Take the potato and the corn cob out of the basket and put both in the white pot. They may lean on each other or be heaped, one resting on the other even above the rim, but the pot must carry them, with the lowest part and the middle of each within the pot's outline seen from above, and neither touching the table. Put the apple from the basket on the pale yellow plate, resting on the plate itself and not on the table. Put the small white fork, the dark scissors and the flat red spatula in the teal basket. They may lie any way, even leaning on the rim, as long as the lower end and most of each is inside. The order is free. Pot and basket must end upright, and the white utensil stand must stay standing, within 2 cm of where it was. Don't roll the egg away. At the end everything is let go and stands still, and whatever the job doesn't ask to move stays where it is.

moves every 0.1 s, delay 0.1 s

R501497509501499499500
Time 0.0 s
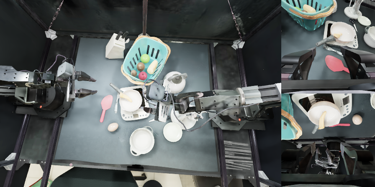C575 R503632278425564517482505402053 L451641299581557510477516596052

R501493517502498498500
R502494531506494495500
R501492538509491493500
R500494541511486490500
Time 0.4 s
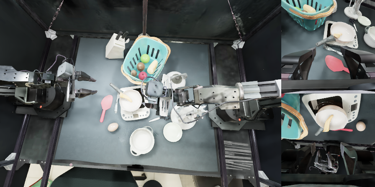C575 R505633285429569516491514401053 L451641299581557510477516596052

R499498541513482487500
R500503542513479485500
R500504543514477484500
R500503544513475484500
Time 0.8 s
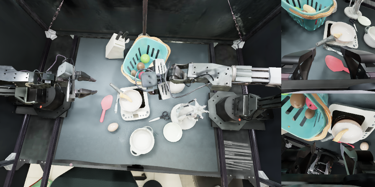C575 R507636300440579513523533408053 L451641299581557510477516596052

R500504543513473484500
R500505543511472485500
R500506543511472485500
R500507542509471486500
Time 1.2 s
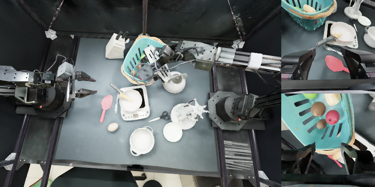C575 R508640316455589508562537431053 L451641299581557510477516596052

R500508542508470486500
R499509538507473488500
R498509534506475490500
R496516526504478492500
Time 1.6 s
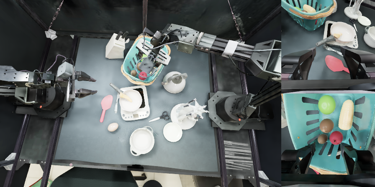C575 R509646332472596502591528468053 L451641299581557510477516596052

R495520521503481493500
R493520512502488496500
R492519505501494498500
R494508502
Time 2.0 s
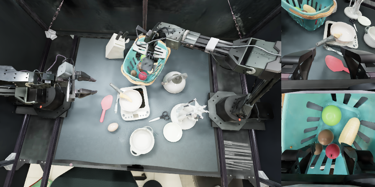C575 R509656337480598499597520485053 L451641299581557510477516596052

R495498501
R496493500
R496491501
R496491500
R496491500
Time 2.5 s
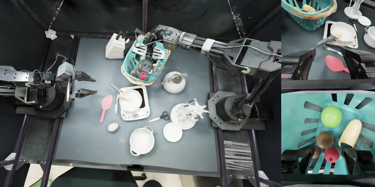C575 R508658338480598500597520485053 L451641299581557510477516596052

R497493499
R498494499
R498494499
R498494499
R498494499
R499496499
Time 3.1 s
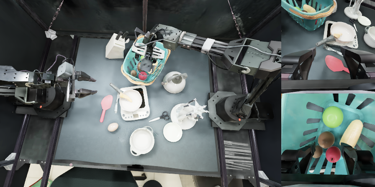C575 R507657338479598500597521485053 L451641299581557510477516596052

R499497499
hold
hold
hold
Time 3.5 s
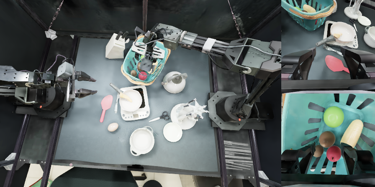C575 R507656338479598500597521486053 L451641299581557510477516596052

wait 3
R499508500
R496515499
R495523498
R496533497498500499500
R497538497498500498500
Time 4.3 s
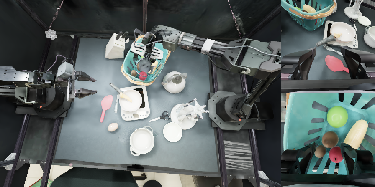C575 R505658338476597502596524486053 L451641299581557510477516596052

R499538498498500497500
R499534497498500497500
R500530496498500497500
R502523496498500498500
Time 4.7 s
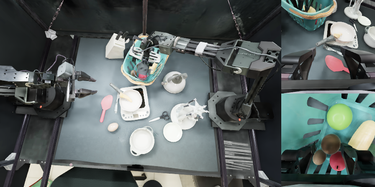C575 R503666338476597501596524486053 L451641299581557510477516596052

R504518497498500498500
R504514498498500497500
R504513497498499497500
R505513498499500497500
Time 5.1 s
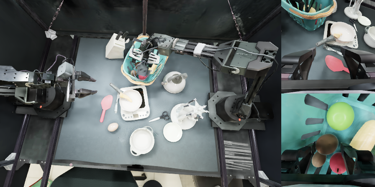C575 R503668338476597501596524486053 L451641299581557510477516596052

R504512499
R503510499
R502506499
R502503499
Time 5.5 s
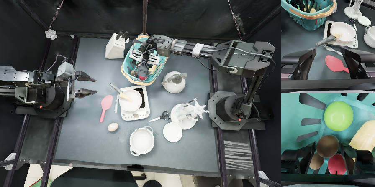C575 R503670337477597500596522486053 L451641299581557510477516596052

R502502499
hold
R500500500500500500460
R500499500500500500460
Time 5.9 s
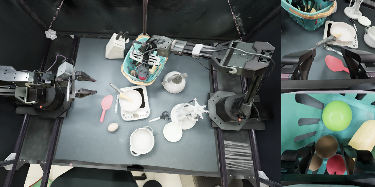C575 R504671337478598500597522486049 L451641299581557510477516596052

R500499500500500500460
R500499500500500500460
R500499500500500500460
hold
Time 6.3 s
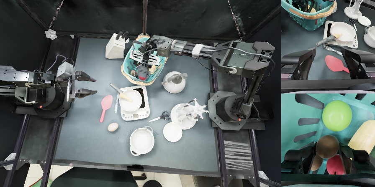C575 R504671337478598500597522486044 L451641299581557510477516596052

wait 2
R498487501501500502490
R496474500501500503490
R499460497501500503490
R500449495501500503490
R502437490502499503490
R504430487502499503490
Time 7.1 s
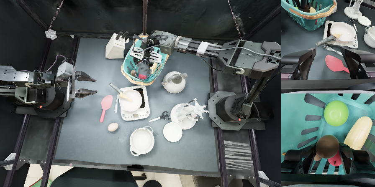C575 R505661336478598500597522485044 L451641299581557510477516596052

R505427473502500502490
R506427461
R504443443502500500490
R502458431503501499490
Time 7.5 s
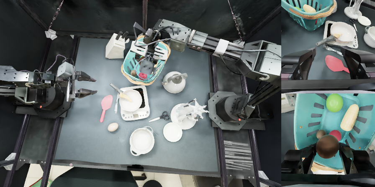C575 R507639325478598501596522484044 L451641299581557510477516596052

R501480423503501498490
R501495420502501497490
R501508422502501497490
R500515423502501497490
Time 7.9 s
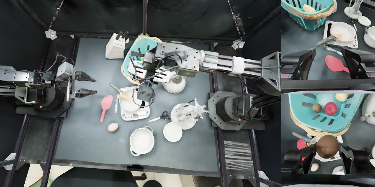C575 R507633298482598504596519481044 L451641299581557510477516596052

R500520424503501497490
R501524424502501497490
R501529426502501497490
R500533429503501496490
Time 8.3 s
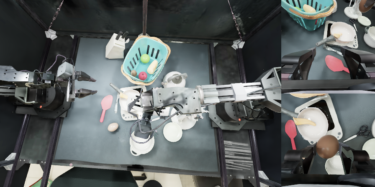C575 R507639271485599507596516479044 L451641299581557510477516596052

R500537436503501496490
R498539441502500497490
R496539455
R494540467
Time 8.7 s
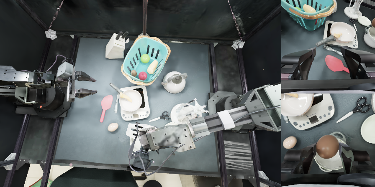C575 R508652248490599510597512477044 L451641299581557510477516596052

R494537483
R496536495
R498530502
R499524503
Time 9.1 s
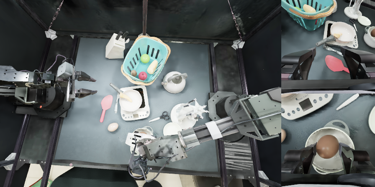C575 R506665242489599510597513478044 L451641299581557510477516596052

R500515504
R499508504
R500504504
R500503503
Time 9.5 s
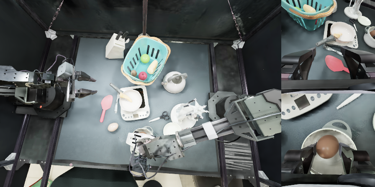C575 R506669242489599510597513478044 L451641299581557510477516596052

R500503503
R499502504
R499502503
R500502502
R500501502
hold
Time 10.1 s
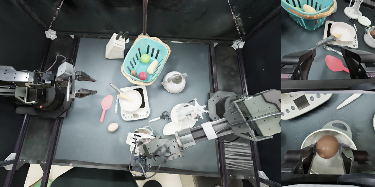C575 R506669242489599510597512478044 L451641299581557510477516596052

hold
hold
hold
hold
R497495499500501501514
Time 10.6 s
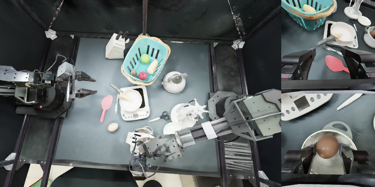C575 R506669242490599510597512478044 L451641299581557510477516596052

R495490497500500503509
R496481495499500503507
R496472493499500503500
R498457493499500503500
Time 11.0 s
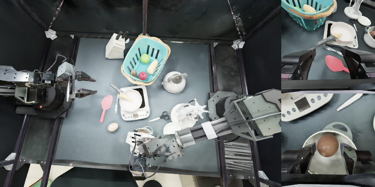C575 R506668243490599511597512477052 L451641299581557510477516596052

R499446493499500503500
R501441509498500503500
R503441527498499502500
R503450550496501500500
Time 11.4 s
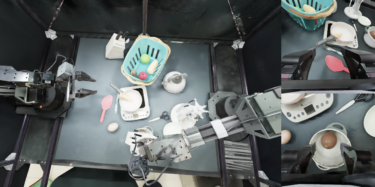C575 R508652245490599510597512478052 L451641299581557510477516596052

R503460567495504498500
R503471574494505496500
R504477573493505495500
R504481572493505494500
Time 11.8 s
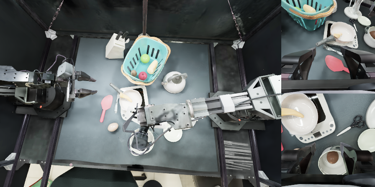C575 R510644271498600505596503474052 L451641299581557510477516596052

R504483572493504494500
R501488573494504493500
R499494573494504492500
R498496573494505492500
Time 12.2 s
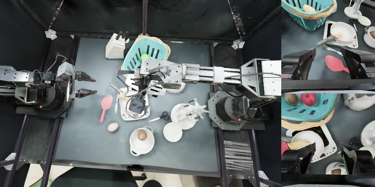C575 R511640294506600498595494469052 L451641299581557510477516596052

R498497573494504493500
R499501571494504493500
R500504570494504493500
R502513560495503494500
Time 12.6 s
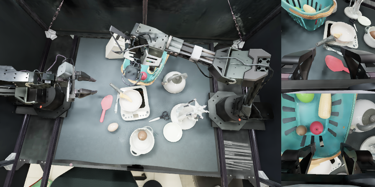C575 R511640320516598491592482465052 L451641299581557510477516596052

R504520552496502495500
R506527531497501497500
R506531516
R505527503499499500500
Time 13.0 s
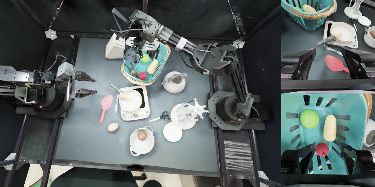C575 R513651338522597485589474462052 L451641299581557510477516596052

R505524496
R503511496
R500498497
R498489498
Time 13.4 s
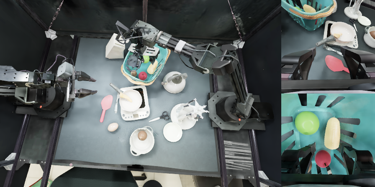C575 R515660337524596484588472462052 L451641299581557510477516596052

R498488499
R498488499
R498488498
R499489499
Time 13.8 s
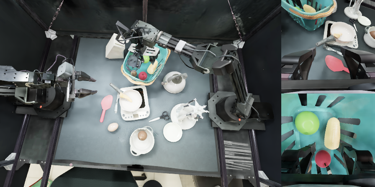C575 R515659337523596484588472462052 L451641299581557510477516596052

R499494499
R500497499
hold
hold
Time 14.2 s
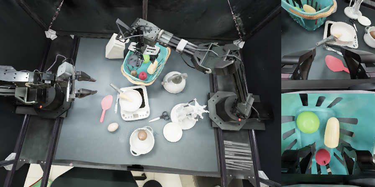C575 R514657337522596485589474463052 L451641299581557510477516596052

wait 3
R503507497
R505514495
R507520494
R508524493
R506526495
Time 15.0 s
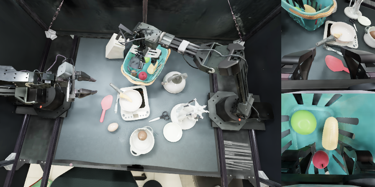C575 R517662336522596484589474463052 L451641299581557510477516596052

R503526497
R501522499
R499519500
R499514500
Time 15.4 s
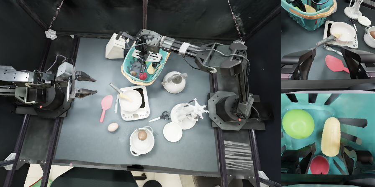C575 R518668335521597485589475462052 L451641299581557510477516596052

R500513500
R501512498
R501513498
R501512498
R501512498
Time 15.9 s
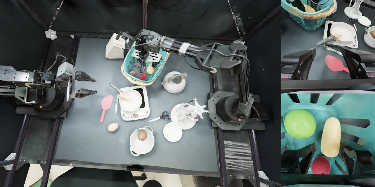C575 R517669335520597485589476462052 L451641299581557510477516596052

R501508499
R501505499
R500502500
hold
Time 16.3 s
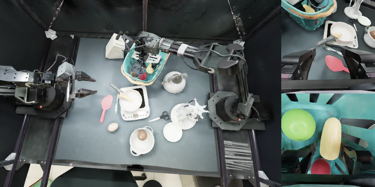C575 R518671335522596485589474463052 L451641299581557510477516596052

hold
hold
hold
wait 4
R500500500500501500460
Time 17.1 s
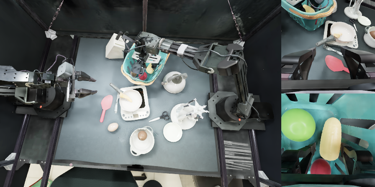C575 R518672335522596485589474463052 L451641299581557510477516596052

R500500500500500499460
R499500500500500500460
R500500500500501500460
R499499501500501500461
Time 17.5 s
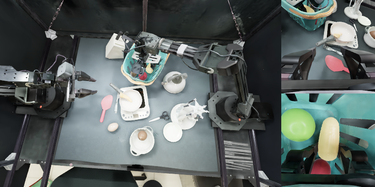C575 R518672335522596484589473463040 L451641299581557510477516596052

R499499500500500500461
hold
hold
hold
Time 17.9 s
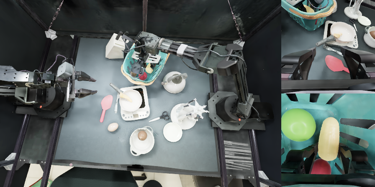C575 R518672335522596485589473463040 L451641299581557510477516596052

hold
R497489501501500501490
R494478502502500503490
R493465501502501503490
R493455500
R491441497502502503490
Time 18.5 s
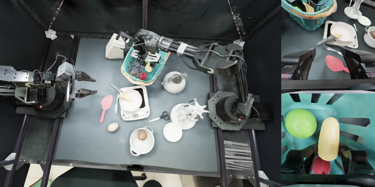C575 R517667335522596485589474462040 L451641299581557510477516596052

R490433496502503504490
R489428483503508508490
R489428469504513511490
R489440449504517514490
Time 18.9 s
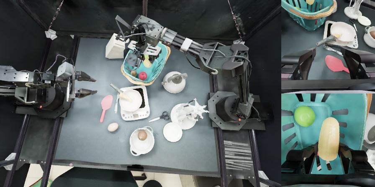C575 R513647332517597485586478454040 L451641299581557510477516596052

R492456434503518514490
R493475426501519514490
R495486422500519514490
R497495422499519514490
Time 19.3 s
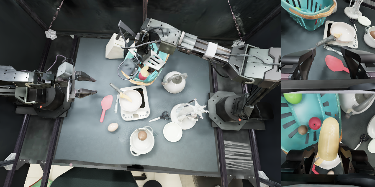C575 R510634306497599487572493431040 L451641299581557510477516596052

R498501423499520514490
R497505424498520514490
R497508424497519514490
R496511425496519514490
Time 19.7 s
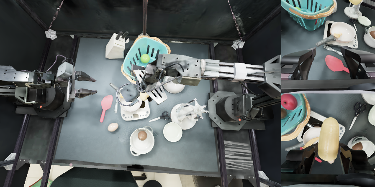C575 R508636278478597488552501415040 L451641299581557510477516596052

R495511426495519514490
R493515428495518514490
R492518430495516514490
R492523436496512512490
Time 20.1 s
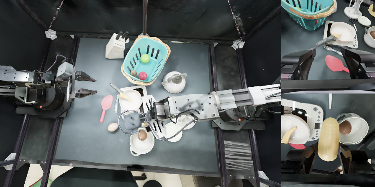C575 R505641254463592490531502405040 L451641299581557510477516596052

R492525442497507509490
R492534456499503504490
R491538466
R492539481
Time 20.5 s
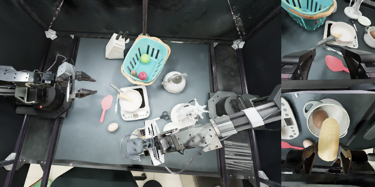C575 R503649234453588490521500402040 L451641299581557510477516596052

R492535489
R493528496
R495523499
R498514499
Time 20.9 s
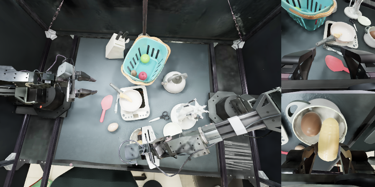C575 R500660230453588490521500402040 L451641299581557510477516596052

R500509501
R501506501
R501506501
R501505501
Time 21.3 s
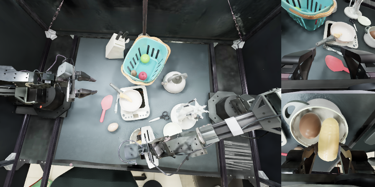C575 R499661230453588490521500402040 L451641299581557510477516596052

R501506501
R501504501
R500502500
hold
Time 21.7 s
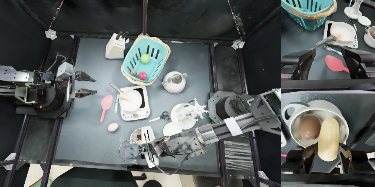C575 R500662230453588491521501402040 L451641299581557510477516596052

hold
hold
R498495499499500502514 L500505494498499502489
R496489498499500503513 L501509489496497504489
R499480498499500503511 L501514483493496509494
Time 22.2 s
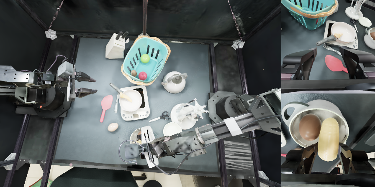C575 R499662230452587490521501402051 L451642299580559510472521594042

R503473498 L502515482492495512500
R508459501499500501500 L504513483490491515500
R511450504498499501500 L505513484486487517500
R512445521497498499500 L504515482484483520500
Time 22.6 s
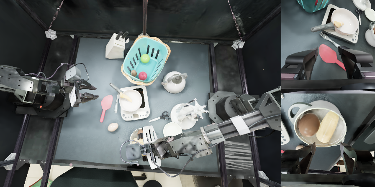C575 R502656231453588491521501402052 L450649293568573508459528587042

R511444538495499498500 L504516480483480521500
R508454560494501496500 L504517478484478522500
R507464571494501495500 L505516477485477522500
R506476576494501495500 L505517478487476522500
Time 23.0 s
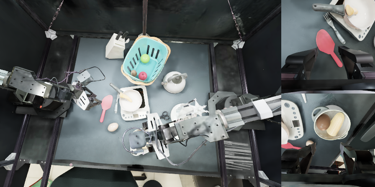C575 R507642244459590486526496403052 L450658287542590506431528566042

R505482576494500495500 L505516478489476522500
R503487576494500494500 L505514479491476520500
R502490576494500494500 L505513479493478519500
R502497576494499494500 L504514479495481516500
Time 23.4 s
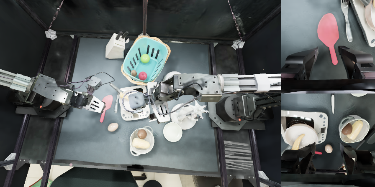C575 R510637271467592480526489404052 L450666280513599502408511538042

R502501576494499493500 L505514478496483514500
R501503577494499493500 L504517483498490508500
R500502576494499494500 L505519489499495503500
R500506574494499495500 L505516494
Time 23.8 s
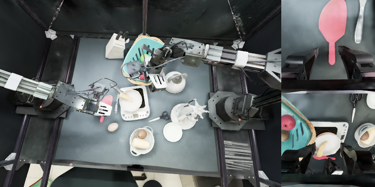C575 R511639297476594474527481406052 L450674275496600500402496521042

R499508573495499496500 L505512496
R498516563496499498500 L503505498
R500500500500500500500 L500500500
R500500500500500500500 L500500500
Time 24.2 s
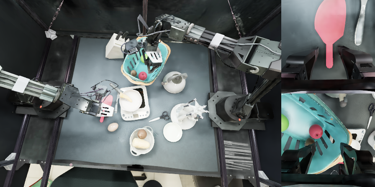C575 R511644320482594469525474407052 L451676274497600499402497520040

R497495496 L500499500
R499495505 L499498500
R501495506 L499498500
R500495505 L499497500
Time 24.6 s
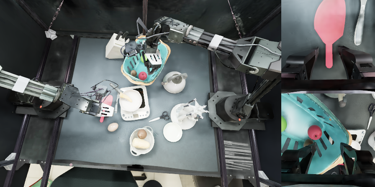C575 R511645318483594470526474407052 L451676274497600499402497520040

R500495503 L498496500
R499496501 L498495500
R499498499 L499495500
L499495500
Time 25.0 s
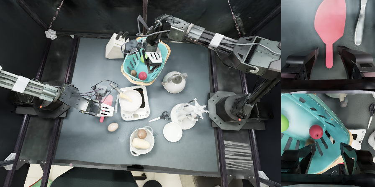C575 R511644319482594469526475407052 L451676274497600499402497520041

L500495499
L500495500
L501496499
L501497500
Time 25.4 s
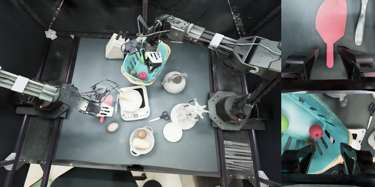C575 R511644319482593469526474407052 L451676274496600499402497520041

hold
hold
hold
hold
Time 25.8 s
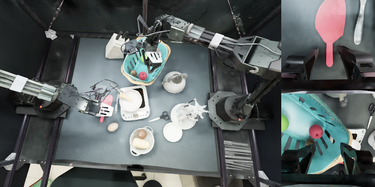C575 R511644319482593469526474407052 L451675274497600499402497520041

hold
R499505507 L500503500
R497511515 L499507500
R495522524 L499507500
R494532529 L499505501
R493538516 L498504501
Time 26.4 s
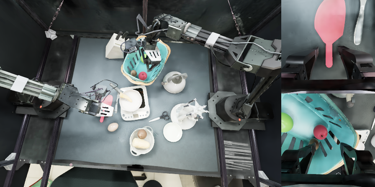C575 R510647324482593469527475407052 L451676274498600499402498520041

R493540502498500500500 L498504501
R493538492 L498503500
R494537487 L498503500
R494536485 L498503501
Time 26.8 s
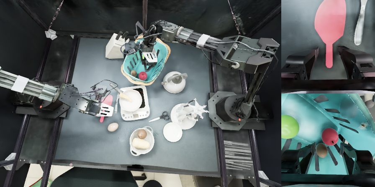C575 R507658327480593469527475407052 L451676274497600499402498520041

R495535484
R497530485
R498525487
R500518492
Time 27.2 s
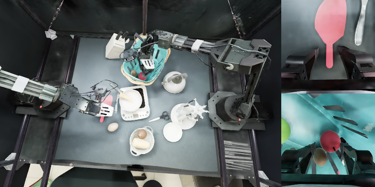C575 R505667323480593468527474407052 L451676274497600499402497520041

R502516495
R502510496
R503508496
R503508496
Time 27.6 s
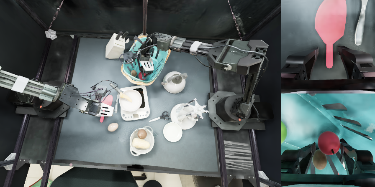C575 R504669323480593468527474407052 L451676274497600499402497520041

R503508495
R502506496
R501504497
R500502498
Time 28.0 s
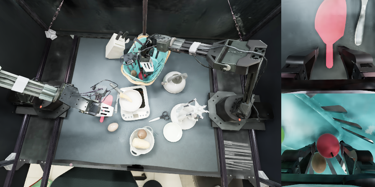C575 R505671322481593468527473408052 L451676274497600499402497520041

hold
hold
hold
R500500500500500500460 L499501500500501501460
R500499501500500500460 L499501500500500501460
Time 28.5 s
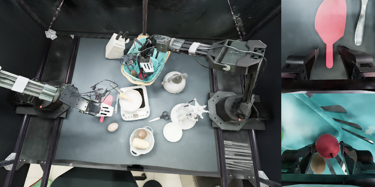C575 R505671322482593468527473408050 L451677274498600499402498520034

R500499501500500500460 L498501500500500501473
R500499501500500500460 L498501500500500501484
R500500500500501500460 L498501500500500501484
L498501500500500501484
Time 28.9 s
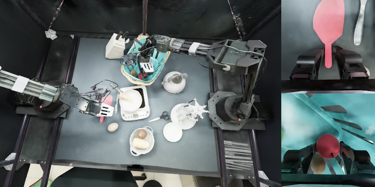C575 R505671322482593468527473408046 L451676274498600499402498520017

L498501501
L498501501
L498501501
L498501500
R499488501501500501490 L498501500
R497476502501501502490 L498501500
R498462501 L498501501
R498451501502500503490 L498501500
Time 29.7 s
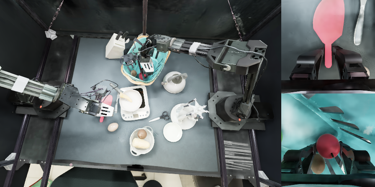C575 R506669321483593467526472408046 L451676274498600499402498520017

R499438500502500504490 L498501500
R501431498502499503490 L498501500
R505423490503498503490 L498501501
R508421482504496502490 L498501501
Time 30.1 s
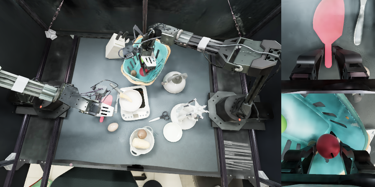C575 R507652320482593468526473407046 L451676274498600499402498520017

R512434462506493501490 L502491499500501500490
R516450447508491500490 L506480498500501499490
R518478434508489499490 L508466498
R519500428508489498490 L509456498499500497489
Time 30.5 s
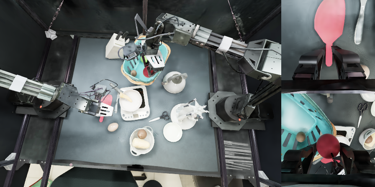C575 R512633307485595473533478408046 L451674274496600499402496520006

R521518429508489497490 L514443503499500496500
R521527432508489497490 L518434507499501497500
R500500500500500500490 L500500500500500500500
R500500500500500500490 L500500500
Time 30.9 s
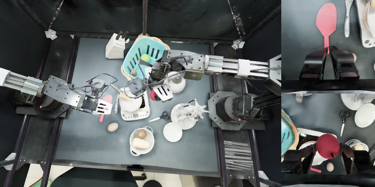C575 R518638283493597479544484412046 L453659275497600499402497520000

R501501509500503500490 L500498498
R501504496 L503489500
R499499496 L507491498499501497500
R499498499 L508492498499501497500
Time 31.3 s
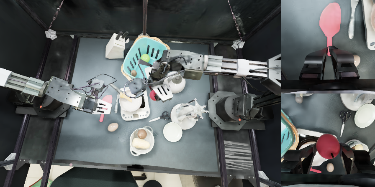C575 R519639285493597478543483411046 L451661275494600500402494520000

R499498500 L508492498499501497500
R499498500 L508492498499501497500
R499498500 L506494499
R500498499 L503497499
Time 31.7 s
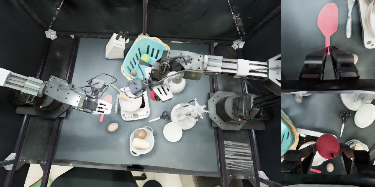C575 R519639285493597478543483411046 L452659275496600499402496521000

R500498499 L501498500
hold
hold
hold
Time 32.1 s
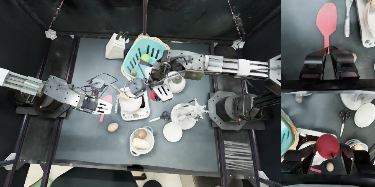C575 R518639285492597479543484411046 L453659274497600499402497521000

hold
R504504494 L500504499500500500540
R507509488 L499507499500500500540
R512516477502497499490 L498511498500500500531
R516520471503496499490 L495515497500500501511
R522527463505493498490 L492521497
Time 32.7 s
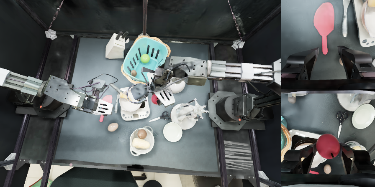C575 R521642280493598480544485411046 L454659274499600498402499521040

R525531459506492497490 L490524496501500502500
R529534455506491496490 L490525496
R531536454506490496490 L490525496500500501500
R531535458506490496490 L490525498
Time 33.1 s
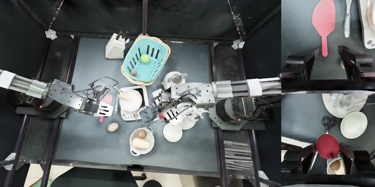C575 R530652265498599486552489415046 L453665273500600498402500521041

R530533461506491496490 L491524499
R527529468505493497490 L492521500
R524526472504495497490 L492519500
R519525480502497497490 L491517500
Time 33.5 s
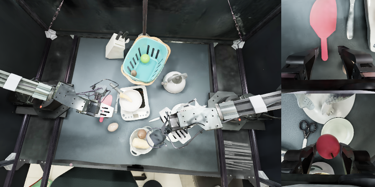C575 R540662251502600492559492420046 L453671272501600498402501521041

R515524485501498498490 L492516500
R510523493 L491515501
R507522498 L491514501501500503500
R504517501501500497490 L491511500501500503500
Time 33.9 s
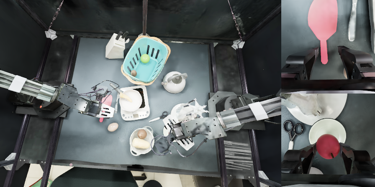C575 R544668245501600492561493421046 L453675272501600498402501521041

R504512502501500497490 L491508501
R504509502501500497490 L491507501
R504508502501500497490 L491507501
R503507501 L490507501
R503507502 L491506501
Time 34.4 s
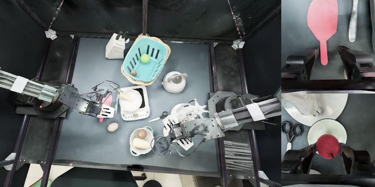C575 R544670245502600493561493421046 L453675272500600498402501521041

R503505502 L493505501
R502503501 L496503500
R501502501 L498502500
hold
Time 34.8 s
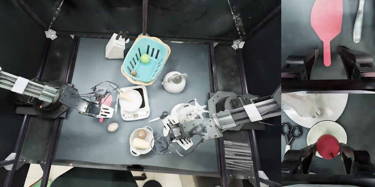C575 R545671245504600493561492421046 L452677272499600499402499521041

hold
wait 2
R500500500500500500514 L498501500500500500460
R500500500500500500508 L498501500500500500460
R500499500500500500506 L498501500500500501473
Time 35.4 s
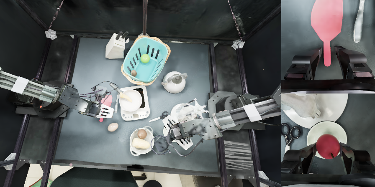C575 R545671245504600493561492421051 L451677272499600499402499521017

L500500500500500500484
L499500500500500500484
L499500500500500500484
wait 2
R497490500500500501500 L503490499
R494480500499500503500 L507480498499500498490
R493471500499500503500 L509468497
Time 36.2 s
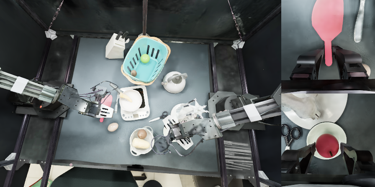C575 R545670246505600494561492421052 L451676272498600499402498521014

R492465500499501504500 L511459496499500497489
R492464503499501503500 L514448499499500497500
R492463504500501503500 L517441503499500497500
R500500500500500500500 L500500500500500500500
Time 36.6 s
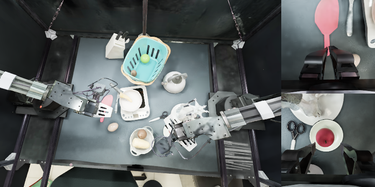C575 R544661246503600493562493422052 L453663272498600499402499521000

R500500500 L500500500
hold
R500497501 L503491500
R498497500 L507491498
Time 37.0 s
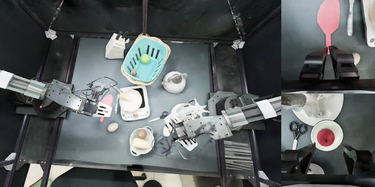C575 R545660246504600494562492422052 L452663272496600499402496521000

R498497499 L508492498499500497500
R498497500 L508492498499500497500
R498497500 L508492498499500497500
R498497500 L505494499
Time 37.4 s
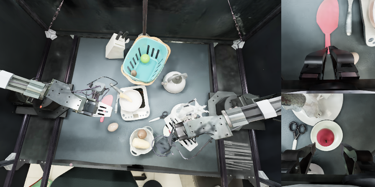C575 R545660246504600493562492422052 L452662272497600499402497521000

R498498500 L503497500
L502498500
hold
hold
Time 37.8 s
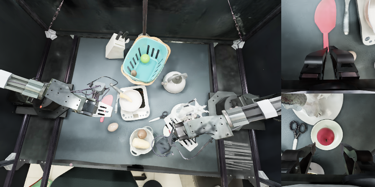C575 R544659246504600493562492422052 L453660272498600499402498521000

hold
hold
R495502506501502500486 L499504499500500500540
R490504513501504500486 L498507497500500500540
R483508520503508500492 L496512495500500500531
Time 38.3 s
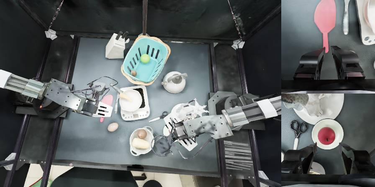C575 R543659248503600493560493420039 L454660272499600498402500521030

R479512525504512500500 L493517493500499501511
R478516526504514499500 L490521492
R477518526504515500500 L490522492
R479520525504514500500 L489522493
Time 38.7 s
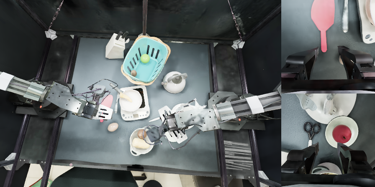C575 R536662255502600496549496413038 L454664269501600498402501521041

R480521524504514500500 L489522494501499502500
R485522517503510500500 L491521497
R491523512502506500500 L492520500
R496523506501503500500 L492518502501500503500
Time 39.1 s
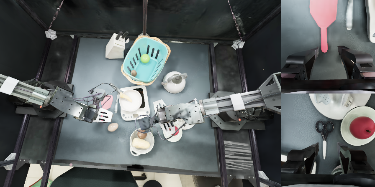C575 R529669262500600500536500407038 L453670266501600498402502520041

R498522504 L492517503501500503500
R502520503 L492516503501500503500
R504517502 L493515503
R505515502 L492515502
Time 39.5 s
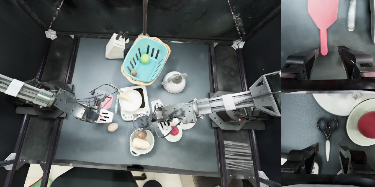C575 R527674263499600500534500406038 L453673266501600498402501520041

R505514501 L492515502
R506511501 L492511503
R506508502 L492508503
R506507501 L492507503
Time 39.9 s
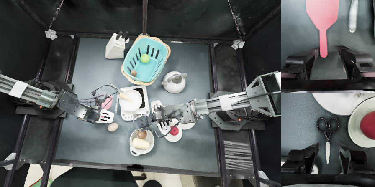C575 R527676263499600500534500406038 L453675266501600498402501520041

R506506502 L492507503
R506506501 L492507503
R506506501 L492506503
R505505501 L494505502
R503503501 L496503501
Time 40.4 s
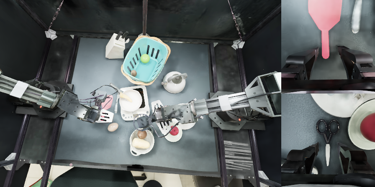C575 R528677263500600500534500406038 L452676267499600498402500520041

R501502500 L498502501
hold
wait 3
R501501500500500500462 L499501500500500500460
R501502500500500500462 L499502500500500500460
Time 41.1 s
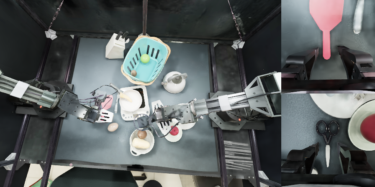C575 R528678264500600501534501406031 L451677267499600498402499520034

R501502498500500499477 L501501500500500500473
R501501497499500499493 L499499501501500500487
R502502497499500499493 L498499501501500500487
R502502496499500499493 L498499501501500500487
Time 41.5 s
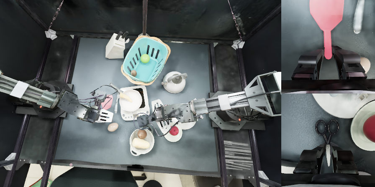C575 R528678265500600501533501406008 L451677267499600498402499520013

R502502497
R502502497
R502502496
R502502497
R502502497
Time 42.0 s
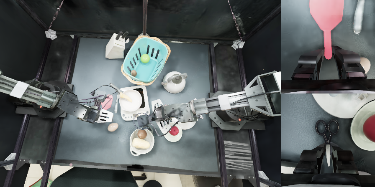C575 R528678265500600501533501406008 L451677267499600499402500519013

R502502496
R502502496
R502502497
R502502496
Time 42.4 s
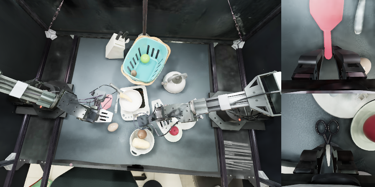C575 R528678265500600501533501406008 L451677267499600499402499519013

R502502496
R502502497 L502495499
R502502497 L504492499
R502502496 L505488499
R502502497 L507486498
R503502496 L508482498
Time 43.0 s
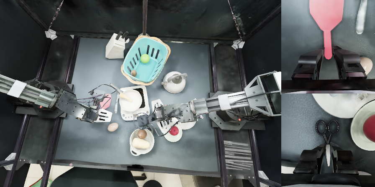C575 R528678265500600501533501406008 L450675268497600500402497519013

R502502496 L508480498
R502502497 L508475500
R502502496 L508472501
R502502496 L509470502
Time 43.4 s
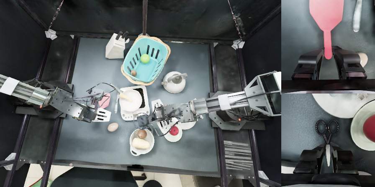C575 R528678265500600501533501406008 L450669268497600500402497520013

R502502496 L508472504
R502502496 L508480504
R502502497 L508488501
R502502496 L508494500
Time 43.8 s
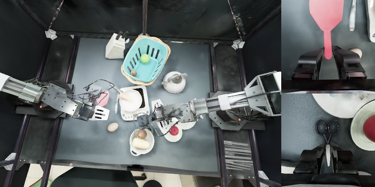C575 R528678265500600501533501406008 L450662269497600500402497520013

R502502497 L508495499
R502502497 L508495499
R502502496 L508495499
R502502497 L506496499
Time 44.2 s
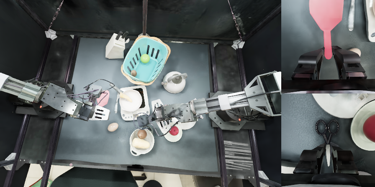C575 R528678265500600501533501406008 L451661269498600499402498520013

R502502497 L504498500
R502502496 L502499500
R502502497
R502502496
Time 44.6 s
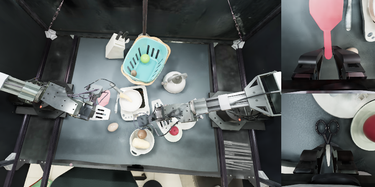C575 R528678265500600501533501406008 L452661269499600499402499520013

R502502496
R502502496
R502502497 L503490499499500499490
R502502497 L507480498499500498490
R502502496 L508470499
R502502497 L506465500
R502502496 L510457505499501500490
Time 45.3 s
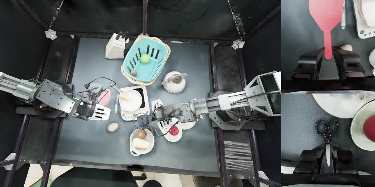C575 R528678265500600501533501406008 L454653268501600498402501520013

R502502497 L514451509
R502502496 L526451522496504501490
R502502496 L535455532492507502490
R502502496 L542470543490509504490
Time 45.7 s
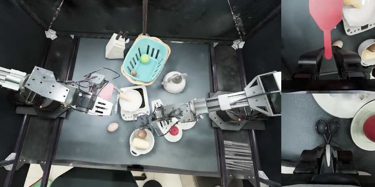C575 R528678265500600501533501406008 L463635275500600493404502527013

R502502496 L546481548488510505490
R502502496 L548493549487511505490
R502502496 L548499550486510504490
R502502497 L547504551486510503490
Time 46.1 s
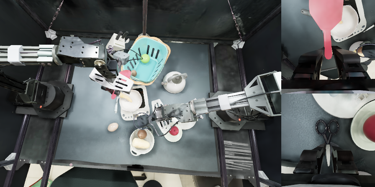C575 R528678265500600501533501406008 L480631293492597479409502541013

R502502497 L547507552486511502490
R502502497 L544514551486511502490
R502502496 L543518550486511501490
R502502496 L537525542489509501490
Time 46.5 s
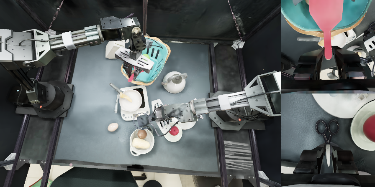C575 R528678265500600501533501406008 L496637312485592464415507553013

R502502497 L531530535491507500490
R502502496 L521533521494504499490
R502502496 L514535511497502498490
R502502496 L508530502
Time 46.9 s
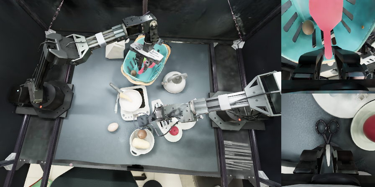C575 R528678265500600501533501406008 L504649322481589457418510557013

R502502497 L503527499
R502502497 L499522496
R502502496 L497517495
R502502496 L498508495
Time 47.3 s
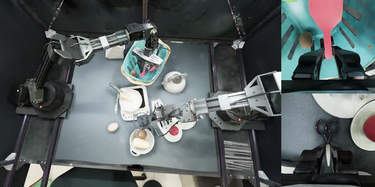C575 R528678265500600501533501406008 L505659322483589457418512557013

R502502497 L499501496
R502502496 L499497496
R502502496 L499496496
R502502497 L499496496
R502502497 L499496496
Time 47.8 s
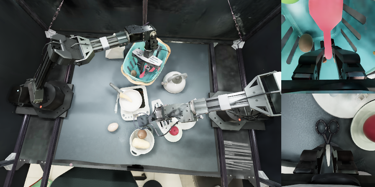C575 R528678265500600501533501406008 L505661322483589457418512556013

R502502496 L500495497
R502502496 L500495498
R502502496 L500495498
R502502496 L501495499
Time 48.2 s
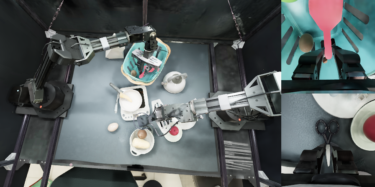C575 R528678265500600501533501406008 L504662322482588457418511557013

R502502496 L501495499
R502502497 L501497499
R502502496 L501498499
R502502496
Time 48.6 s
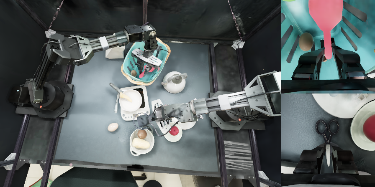C575 R528678265500600501533501406008 L504661322483589457418512557013

R502502497
R502502496
R502502497
R502502497 L502495501500500499530
R502502497 L504490502501500498530
R502502496 L503481503502500498522
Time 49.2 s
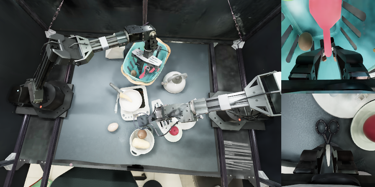C575 R528678265500600501533501406008 L505660322483589457419512557028

R502502496 L502474504502499498500
R502502496 L500464505507497498500
R502502496 L498457505511495498500
R502502496 L492449497518492497500
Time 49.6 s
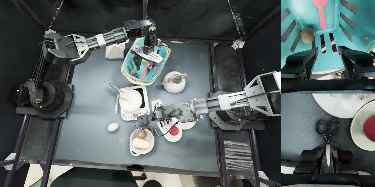C575 R528678265500600501533501406008 L504652323485591461418511556041

R502502496 L486448488523490496500
R502502496 L474464470526488495500
R502502497 L466482456527488495500
R502502496 L461505448528488494500
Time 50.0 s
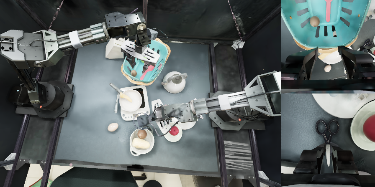C575 R528678265500600501533501406008 L498634316494599485411501546041

R502502497 L460519446529487494500
R502502496 L461530448530487492500
R502502496 L461536449530488491500
R502502496 L462538451527491492500
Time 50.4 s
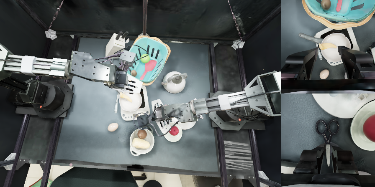C575 R528678265500600501533501406008 L483638294503598519404498527041

R502502496 L464539453523493494500
R502502497 L468538460515496497500
R502502497 L471538465509499500500
R502502496 L479541479505500503500
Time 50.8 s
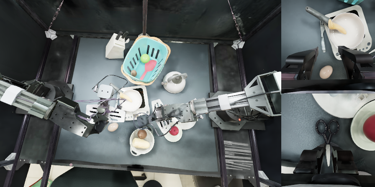C575 R528678265500600501533501406008 L469649274510591540402503518041

R502502496 L484544488504500504500
R502502496 L492541502504499503500
R502502496 L496537511504499503500
R502502496 L499526512504500503500
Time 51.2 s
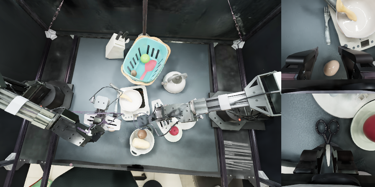C575 R528678265500600501533501406008 L466658270510591541402502518041

R502502496 L499518510503499503500
R502502496 L498513509504499503500
R502502497 L498512509504499503500
R502502496 L497512508504499503500
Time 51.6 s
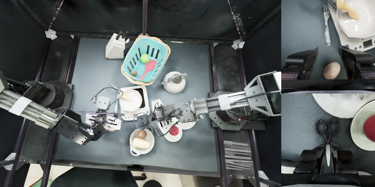C575 R528678265500600501533501406008 L466661271510591541402502519041

R502502496 L498511508503499503500
R502502496 L499508506502499502500
R502502496 L499505505
R502502497 L499503502
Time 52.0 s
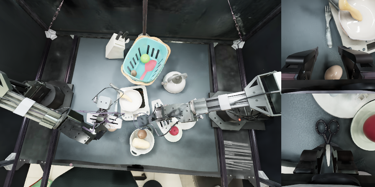C575 R528678265500600501533501406008 L466663272508590543402500518041

R502502496
R502502496
R502502497
R502502497
R501498496 L500501501500500500488
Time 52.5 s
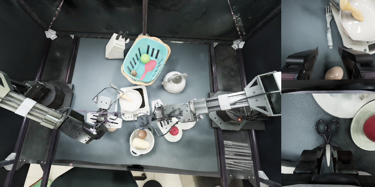C575 R528678265500600501533501406008 L466664273507590543402499518041

R499493496500499500493 L501503502500500500488
R497487496500499501493 L501508504500500501494
R493482497499499503493 L502511506
R493471497499499503493 L502514508
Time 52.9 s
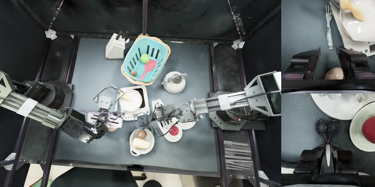C575 R529677265502600501533500405008 L466666273507590543402499518030

R491460497499499504493 L502516509
R490449503500502505493 L502516509
R489443509500505505493 L502514508
R484438522501513507493 L502512507
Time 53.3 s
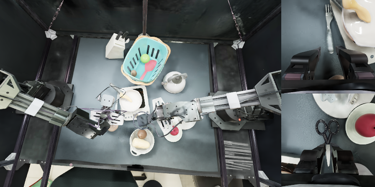C575 R528667265501600501532500405008 L466671276507590544402499518030

R481436534501520508493 L501510505
R477440545502524509493 L501508503
R477444551502526510493 L501507503
R476450555501526510493 L501507502
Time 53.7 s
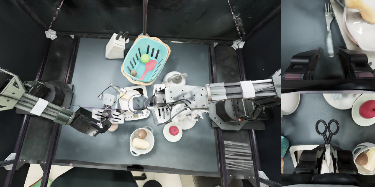C575 R521647278495600504503504400008 L467675278507590544402499518030

R475452558501526510493 L500506501
R476457560500526510493 L499505501
R476462561500526510493 L499504501
R477474564500526510493 L499504500
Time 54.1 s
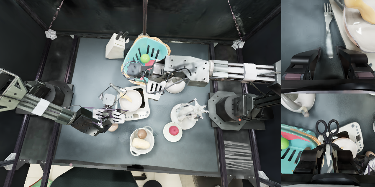C575 R513634299487599507470503405008 L467675278508590544402499518030

R478481566499526510493 L499504500
R481500562499525510493 L498504500
R483515558499523510493 L498504500
R487533544499517509493 L498504501
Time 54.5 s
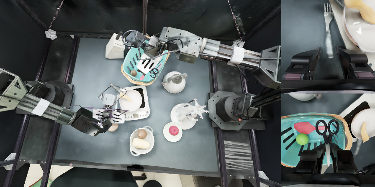C575 R507636321480597511441497419008 L467675278508590544402500518030

R491544534500511507493 L499504500
R496549520500506504493 L499504500
R499549513500502503493 L499504500
R500543507 L498504500
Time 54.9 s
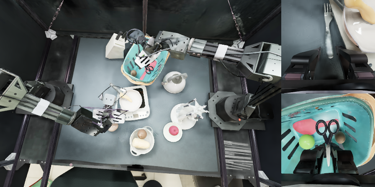C575 R505652329477597512434494425008 L467675278508590544402500518030

R501538506 L497505501
R501530505 L498504501
R500524504 L499504500
R500517504 L499504500
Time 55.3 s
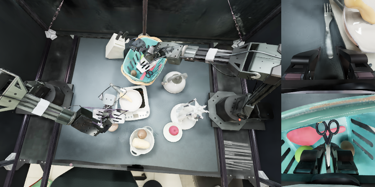C575 R506667330476596512433493426008 L467675278508590544402500518030

R499511504 L498504501
R499505503 L498504500
R499499503 L498504501
R501499502 L498504501
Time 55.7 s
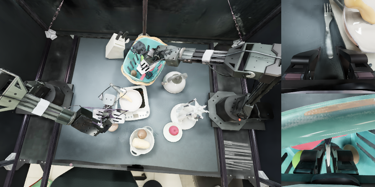C575 R506671331475596512433492426008 L467675278508590544402500518030

R501498502 L499504500
R500498501 L498504501
R501498502 L498504501
R500498501 L498504501
R500498501 L499504500
R500498501 L498504501
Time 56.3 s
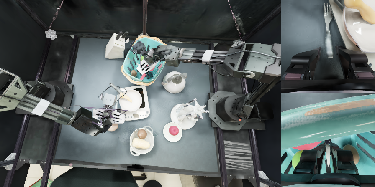C575 R506671331475596512434492425008 L467675278508590544402500518030

R501498501 L498504501
R501498501 L498504501
R501498501 L499504500
L499504500
R499498501 L498504501
L498504501
R499498500 L498505501
L498505501
R499498501 L499504500
R499498500 L499504500
L498504501
R499498500 L497504501
L498504501
L499504500
L499504500
L498504501
R497494501501500501531 L498504500500500501481
R495488502502500502531 L498503500500500501481
R496480501502500503523 L496503501500499501489
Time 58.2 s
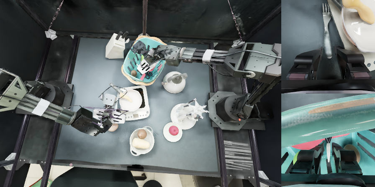C575 R506670332475596513434493425033 L468675278509589544402501519013

R497473499501500503505 L496502500
R501464496 L496502500
R504456495 L496502500
R507443493500500500500 L493502499
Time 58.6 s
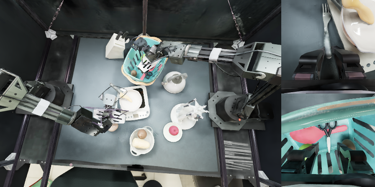C575 R508662331475596513434493425038 L468675278509589544402501519012

R509435491499500499500 L490503498
R522438485497500497500 L485503496
R534445480496500494500 L480503495
R549462474495500492500 L477503492
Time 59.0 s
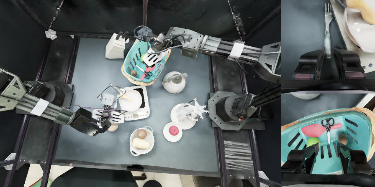C575 R515642327479597511434494425038 L466675278509589544402501517012

R559476472495500491500 L475503491
R567494469494500490500 L476503490
R569506469494500490500 L478503491
R569514469494500490500 L482503492
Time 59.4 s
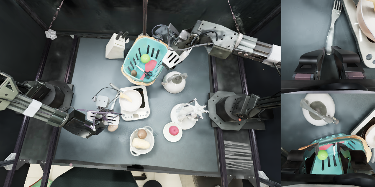C575 R536633317488599506433497426038 L461675276509589544402501517012

R568519469493500489500 L484503494
R562518472495500492500 L488503495
R556517475496500494500 L491503496
R548516478497500496500 L493503497
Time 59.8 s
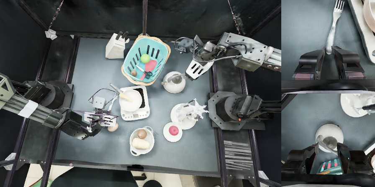C575 R560636307498600502433500426038 L458675275509589544402501517012

R542515481498500497500 L493503497
R534513484498500498500 L493503497
R529512487498500498500 L493503497
R516509492497500497500 L493503497
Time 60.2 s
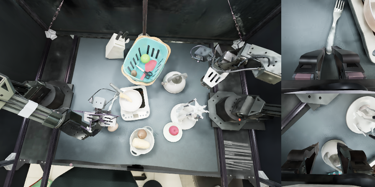C575 R575639301498600502433500426038 L458675275509589544402501517012

R506507496497500497500 L493503498
R500507498497500497500 L493503497
R499507498497500498500 L493503498
R499506499497500498500 L494503497
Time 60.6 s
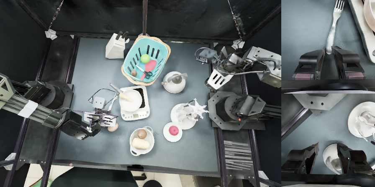C575 R578640300498600502433500426038 L458675275509589544402501517012

R498506499497500497500 L494503497
R498505500 L493503497
R499503499 L494503497
L493503497
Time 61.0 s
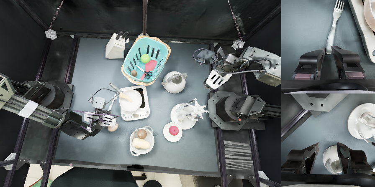C575 R578641300501600499433500426038 L458675275509589544402501517012

L494503497
L494503496
L494503497
L493503497
L493503497
L497500499500500500516
L501498501500500499516
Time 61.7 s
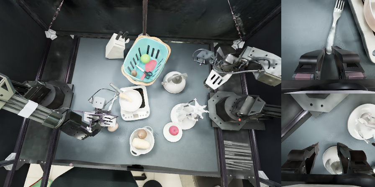C575 R578642299501600499433500426038 L457675275508589545401501517018

L502494502498501500509
L502491503496502501500
L503489507491505503500
L504490511486508505500
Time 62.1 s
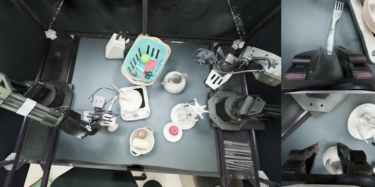C575 R578641300501600499433500426038 L458674276508591542402500520027

L506493514482510506500
L507495515480510506500
L506499514481509505500
L506502512483508504500
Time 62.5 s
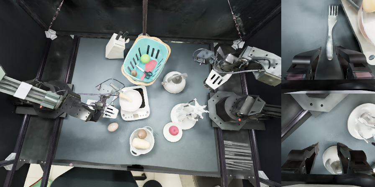C575 R578641300501600499433500426038 L460673281504598521406497534027

L505504506487506502500
L504506503491504501500
L503507500495502500500
L502508498
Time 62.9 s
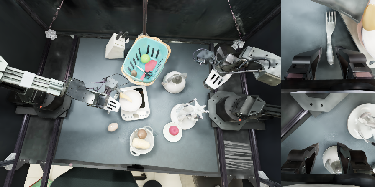C575 R578641299501600499433500426038 L461674284502600507409499541027

L501508498
L500508499
L501505499
L501503499
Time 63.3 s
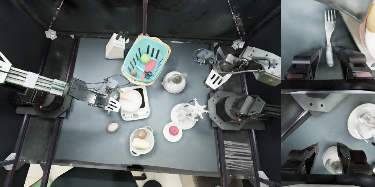C575 R578641299501600499433500426038 L461676284502600506409500541027

L500503499
L500503499
L500503499
L500503499
L500503499
L500503499
L500503499500500500473
L500503499499500501473
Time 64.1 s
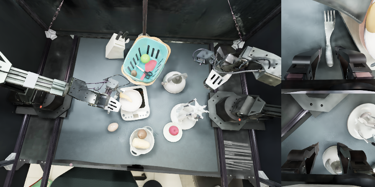C575 R578641299501600499433500426038 L462676284503600506409500541020

L498503500500500501486
L497503500500500501492
L498502499500500501493
L499502499500500501493
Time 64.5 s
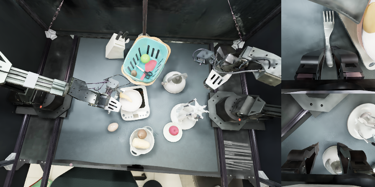C575 R578641299501600499433500426038 L462676284504600506409501541008

L498503499
L497503500
L497503500
L498502499
L497498497
L495494495500500500493
L491488491
L491482486
L492472484
L492465484
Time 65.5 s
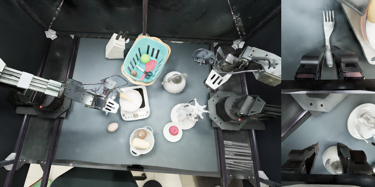C575 R578641299501600499433500426038 L458672281502600506409499541008

L494455488
L498449491
L505443498499500497493
L509440503499500497493
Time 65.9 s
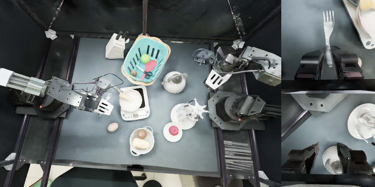C575 R578641299501600499433500426038 L455660279501600507409498541008

L516444509498501496493
L523449514498500495493
L533451527497500495493
L539450537496501496493
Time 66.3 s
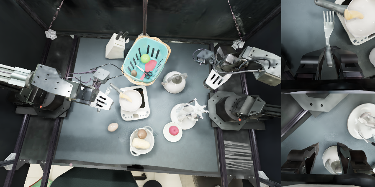C575 R578641299501600499433500426038 L459643283502600505409500542008

L547461549495501496493
L551472553495501496493
L556483555495501496493
L557490555495501496493
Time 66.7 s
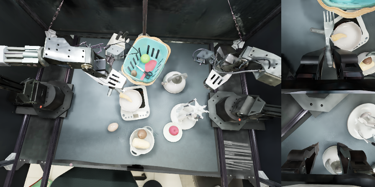C575 R578641299501600499433500426038 L474633300504600500410504544008

L558497554496502495493
L558502554496502495493
L557513551496502495493
L555521546496501494493
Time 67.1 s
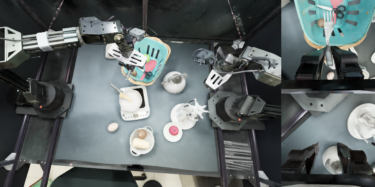C575 R578641299501600499433500426038 L495637322505600493411508546008

L546532533497501494493
L536541522498501494493
L525540509500502494493
L517538501500501495493
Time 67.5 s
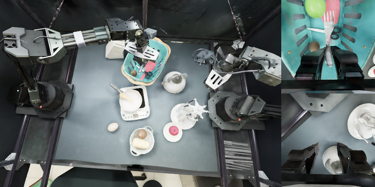C575 R578641299501600499433500426038 L506653331507599490412511545008

L510531496500501496493
L507527494500501497493
L506518494501501497493
L506512494501501497493
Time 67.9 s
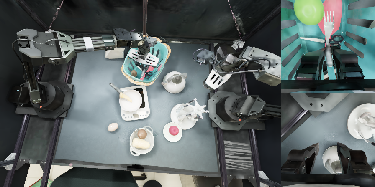C575 R578641299501600499433500426038 L508667332509599490411512545008

L506502494501502497493
L506496495500502497493
L506491496500502497493
L506491496
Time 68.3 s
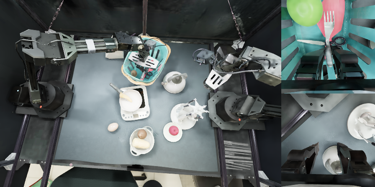C575 R578641299501600499433500426038 L508671331509599490412512545008

L506491497501501497493
L506491497501501497493
L505491497
L504492497
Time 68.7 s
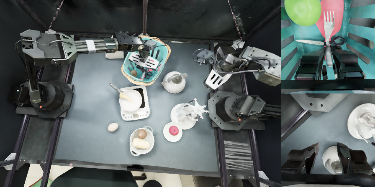C575 R578641299501600499433500426038 L508671331509599490412513545008

L503492500
L502493501
L502494500
L501497501
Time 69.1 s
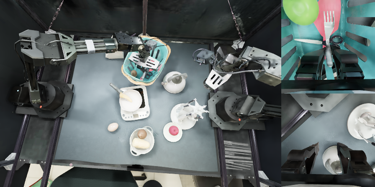C575 R578641299501600499433500426038 L509669330511599490412514546008

hold
hold
hold
L503494501500500499531
L505488502501500498531
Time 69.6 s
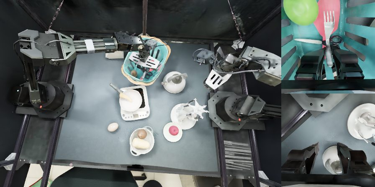C575 R578641299501600499433500426038 L509669330511599490412514546012

L503480503501500497522
L501475501
L498466501
L494459502
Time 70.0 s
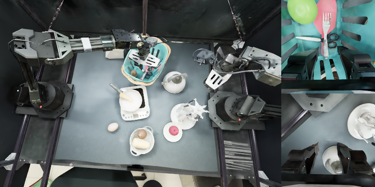C575 R578641299501600499433500426038 L509663330513599491413516546037

L489449499502499501500
L483442498503499503500
L471446491504499505500
L461454483506499507500
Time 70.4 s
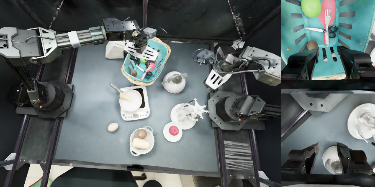C575 R578641299501600499433500426038 L503642329510599493412512547037

L448473476506499508500
L440490471505500509500
L440504473503500507500
L443512475501499505500
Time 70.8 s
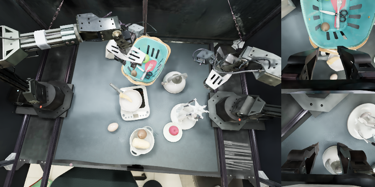C575 R578641299501600499433500426038 L487633320504600499412504548037

L450516479501499504500
L455517481500499504500
L465519485500499504500
L472521489500499504500
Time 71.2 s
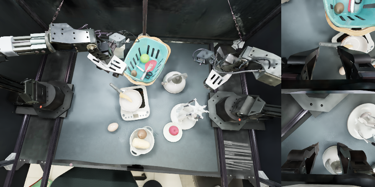C575 R578641299501600499433500426038 L470635312503600499412503548037

L483518495500499504500
L492514499500499503500
L496511501500499503500
L497510501500499504500
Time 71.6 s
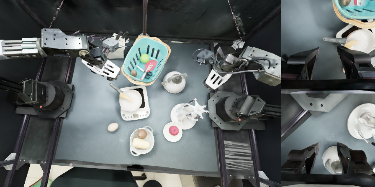C575 R578641299501600499433500426038 L465638309503600500412503548037

L498509501500499504500
L498509501500499504500
L498509501500499503500
L499506500
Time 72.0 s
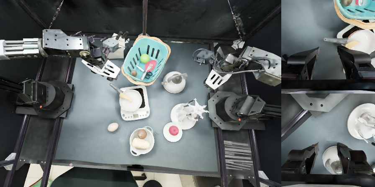C575 R578641299501600499433500426038 L465639310501600500412501547037

L499504500
L500502500
hold
hold
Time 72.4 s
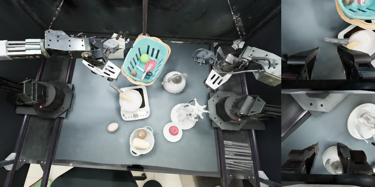C575 R578641299501600499433500426038 L464640310500600500412500547037

hold
hold
hold
hold
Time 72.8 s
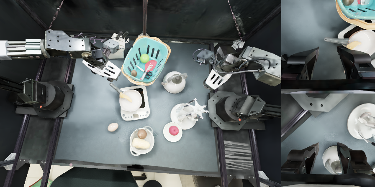C575 R578641299501600499433500426038 L465640310500600500412500547037

hold
hold
hold
hold
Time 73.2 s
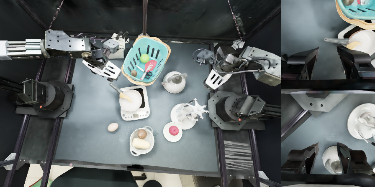C575 R578641299501600499433500426038 L465640310500600500412500547037

hold
hold
hold
hold
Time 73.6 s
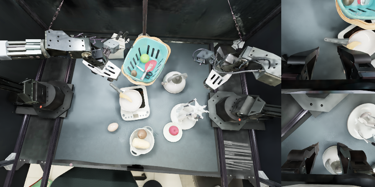C575 R578641299501600499433500426038 L465640310500600500412500547037

done
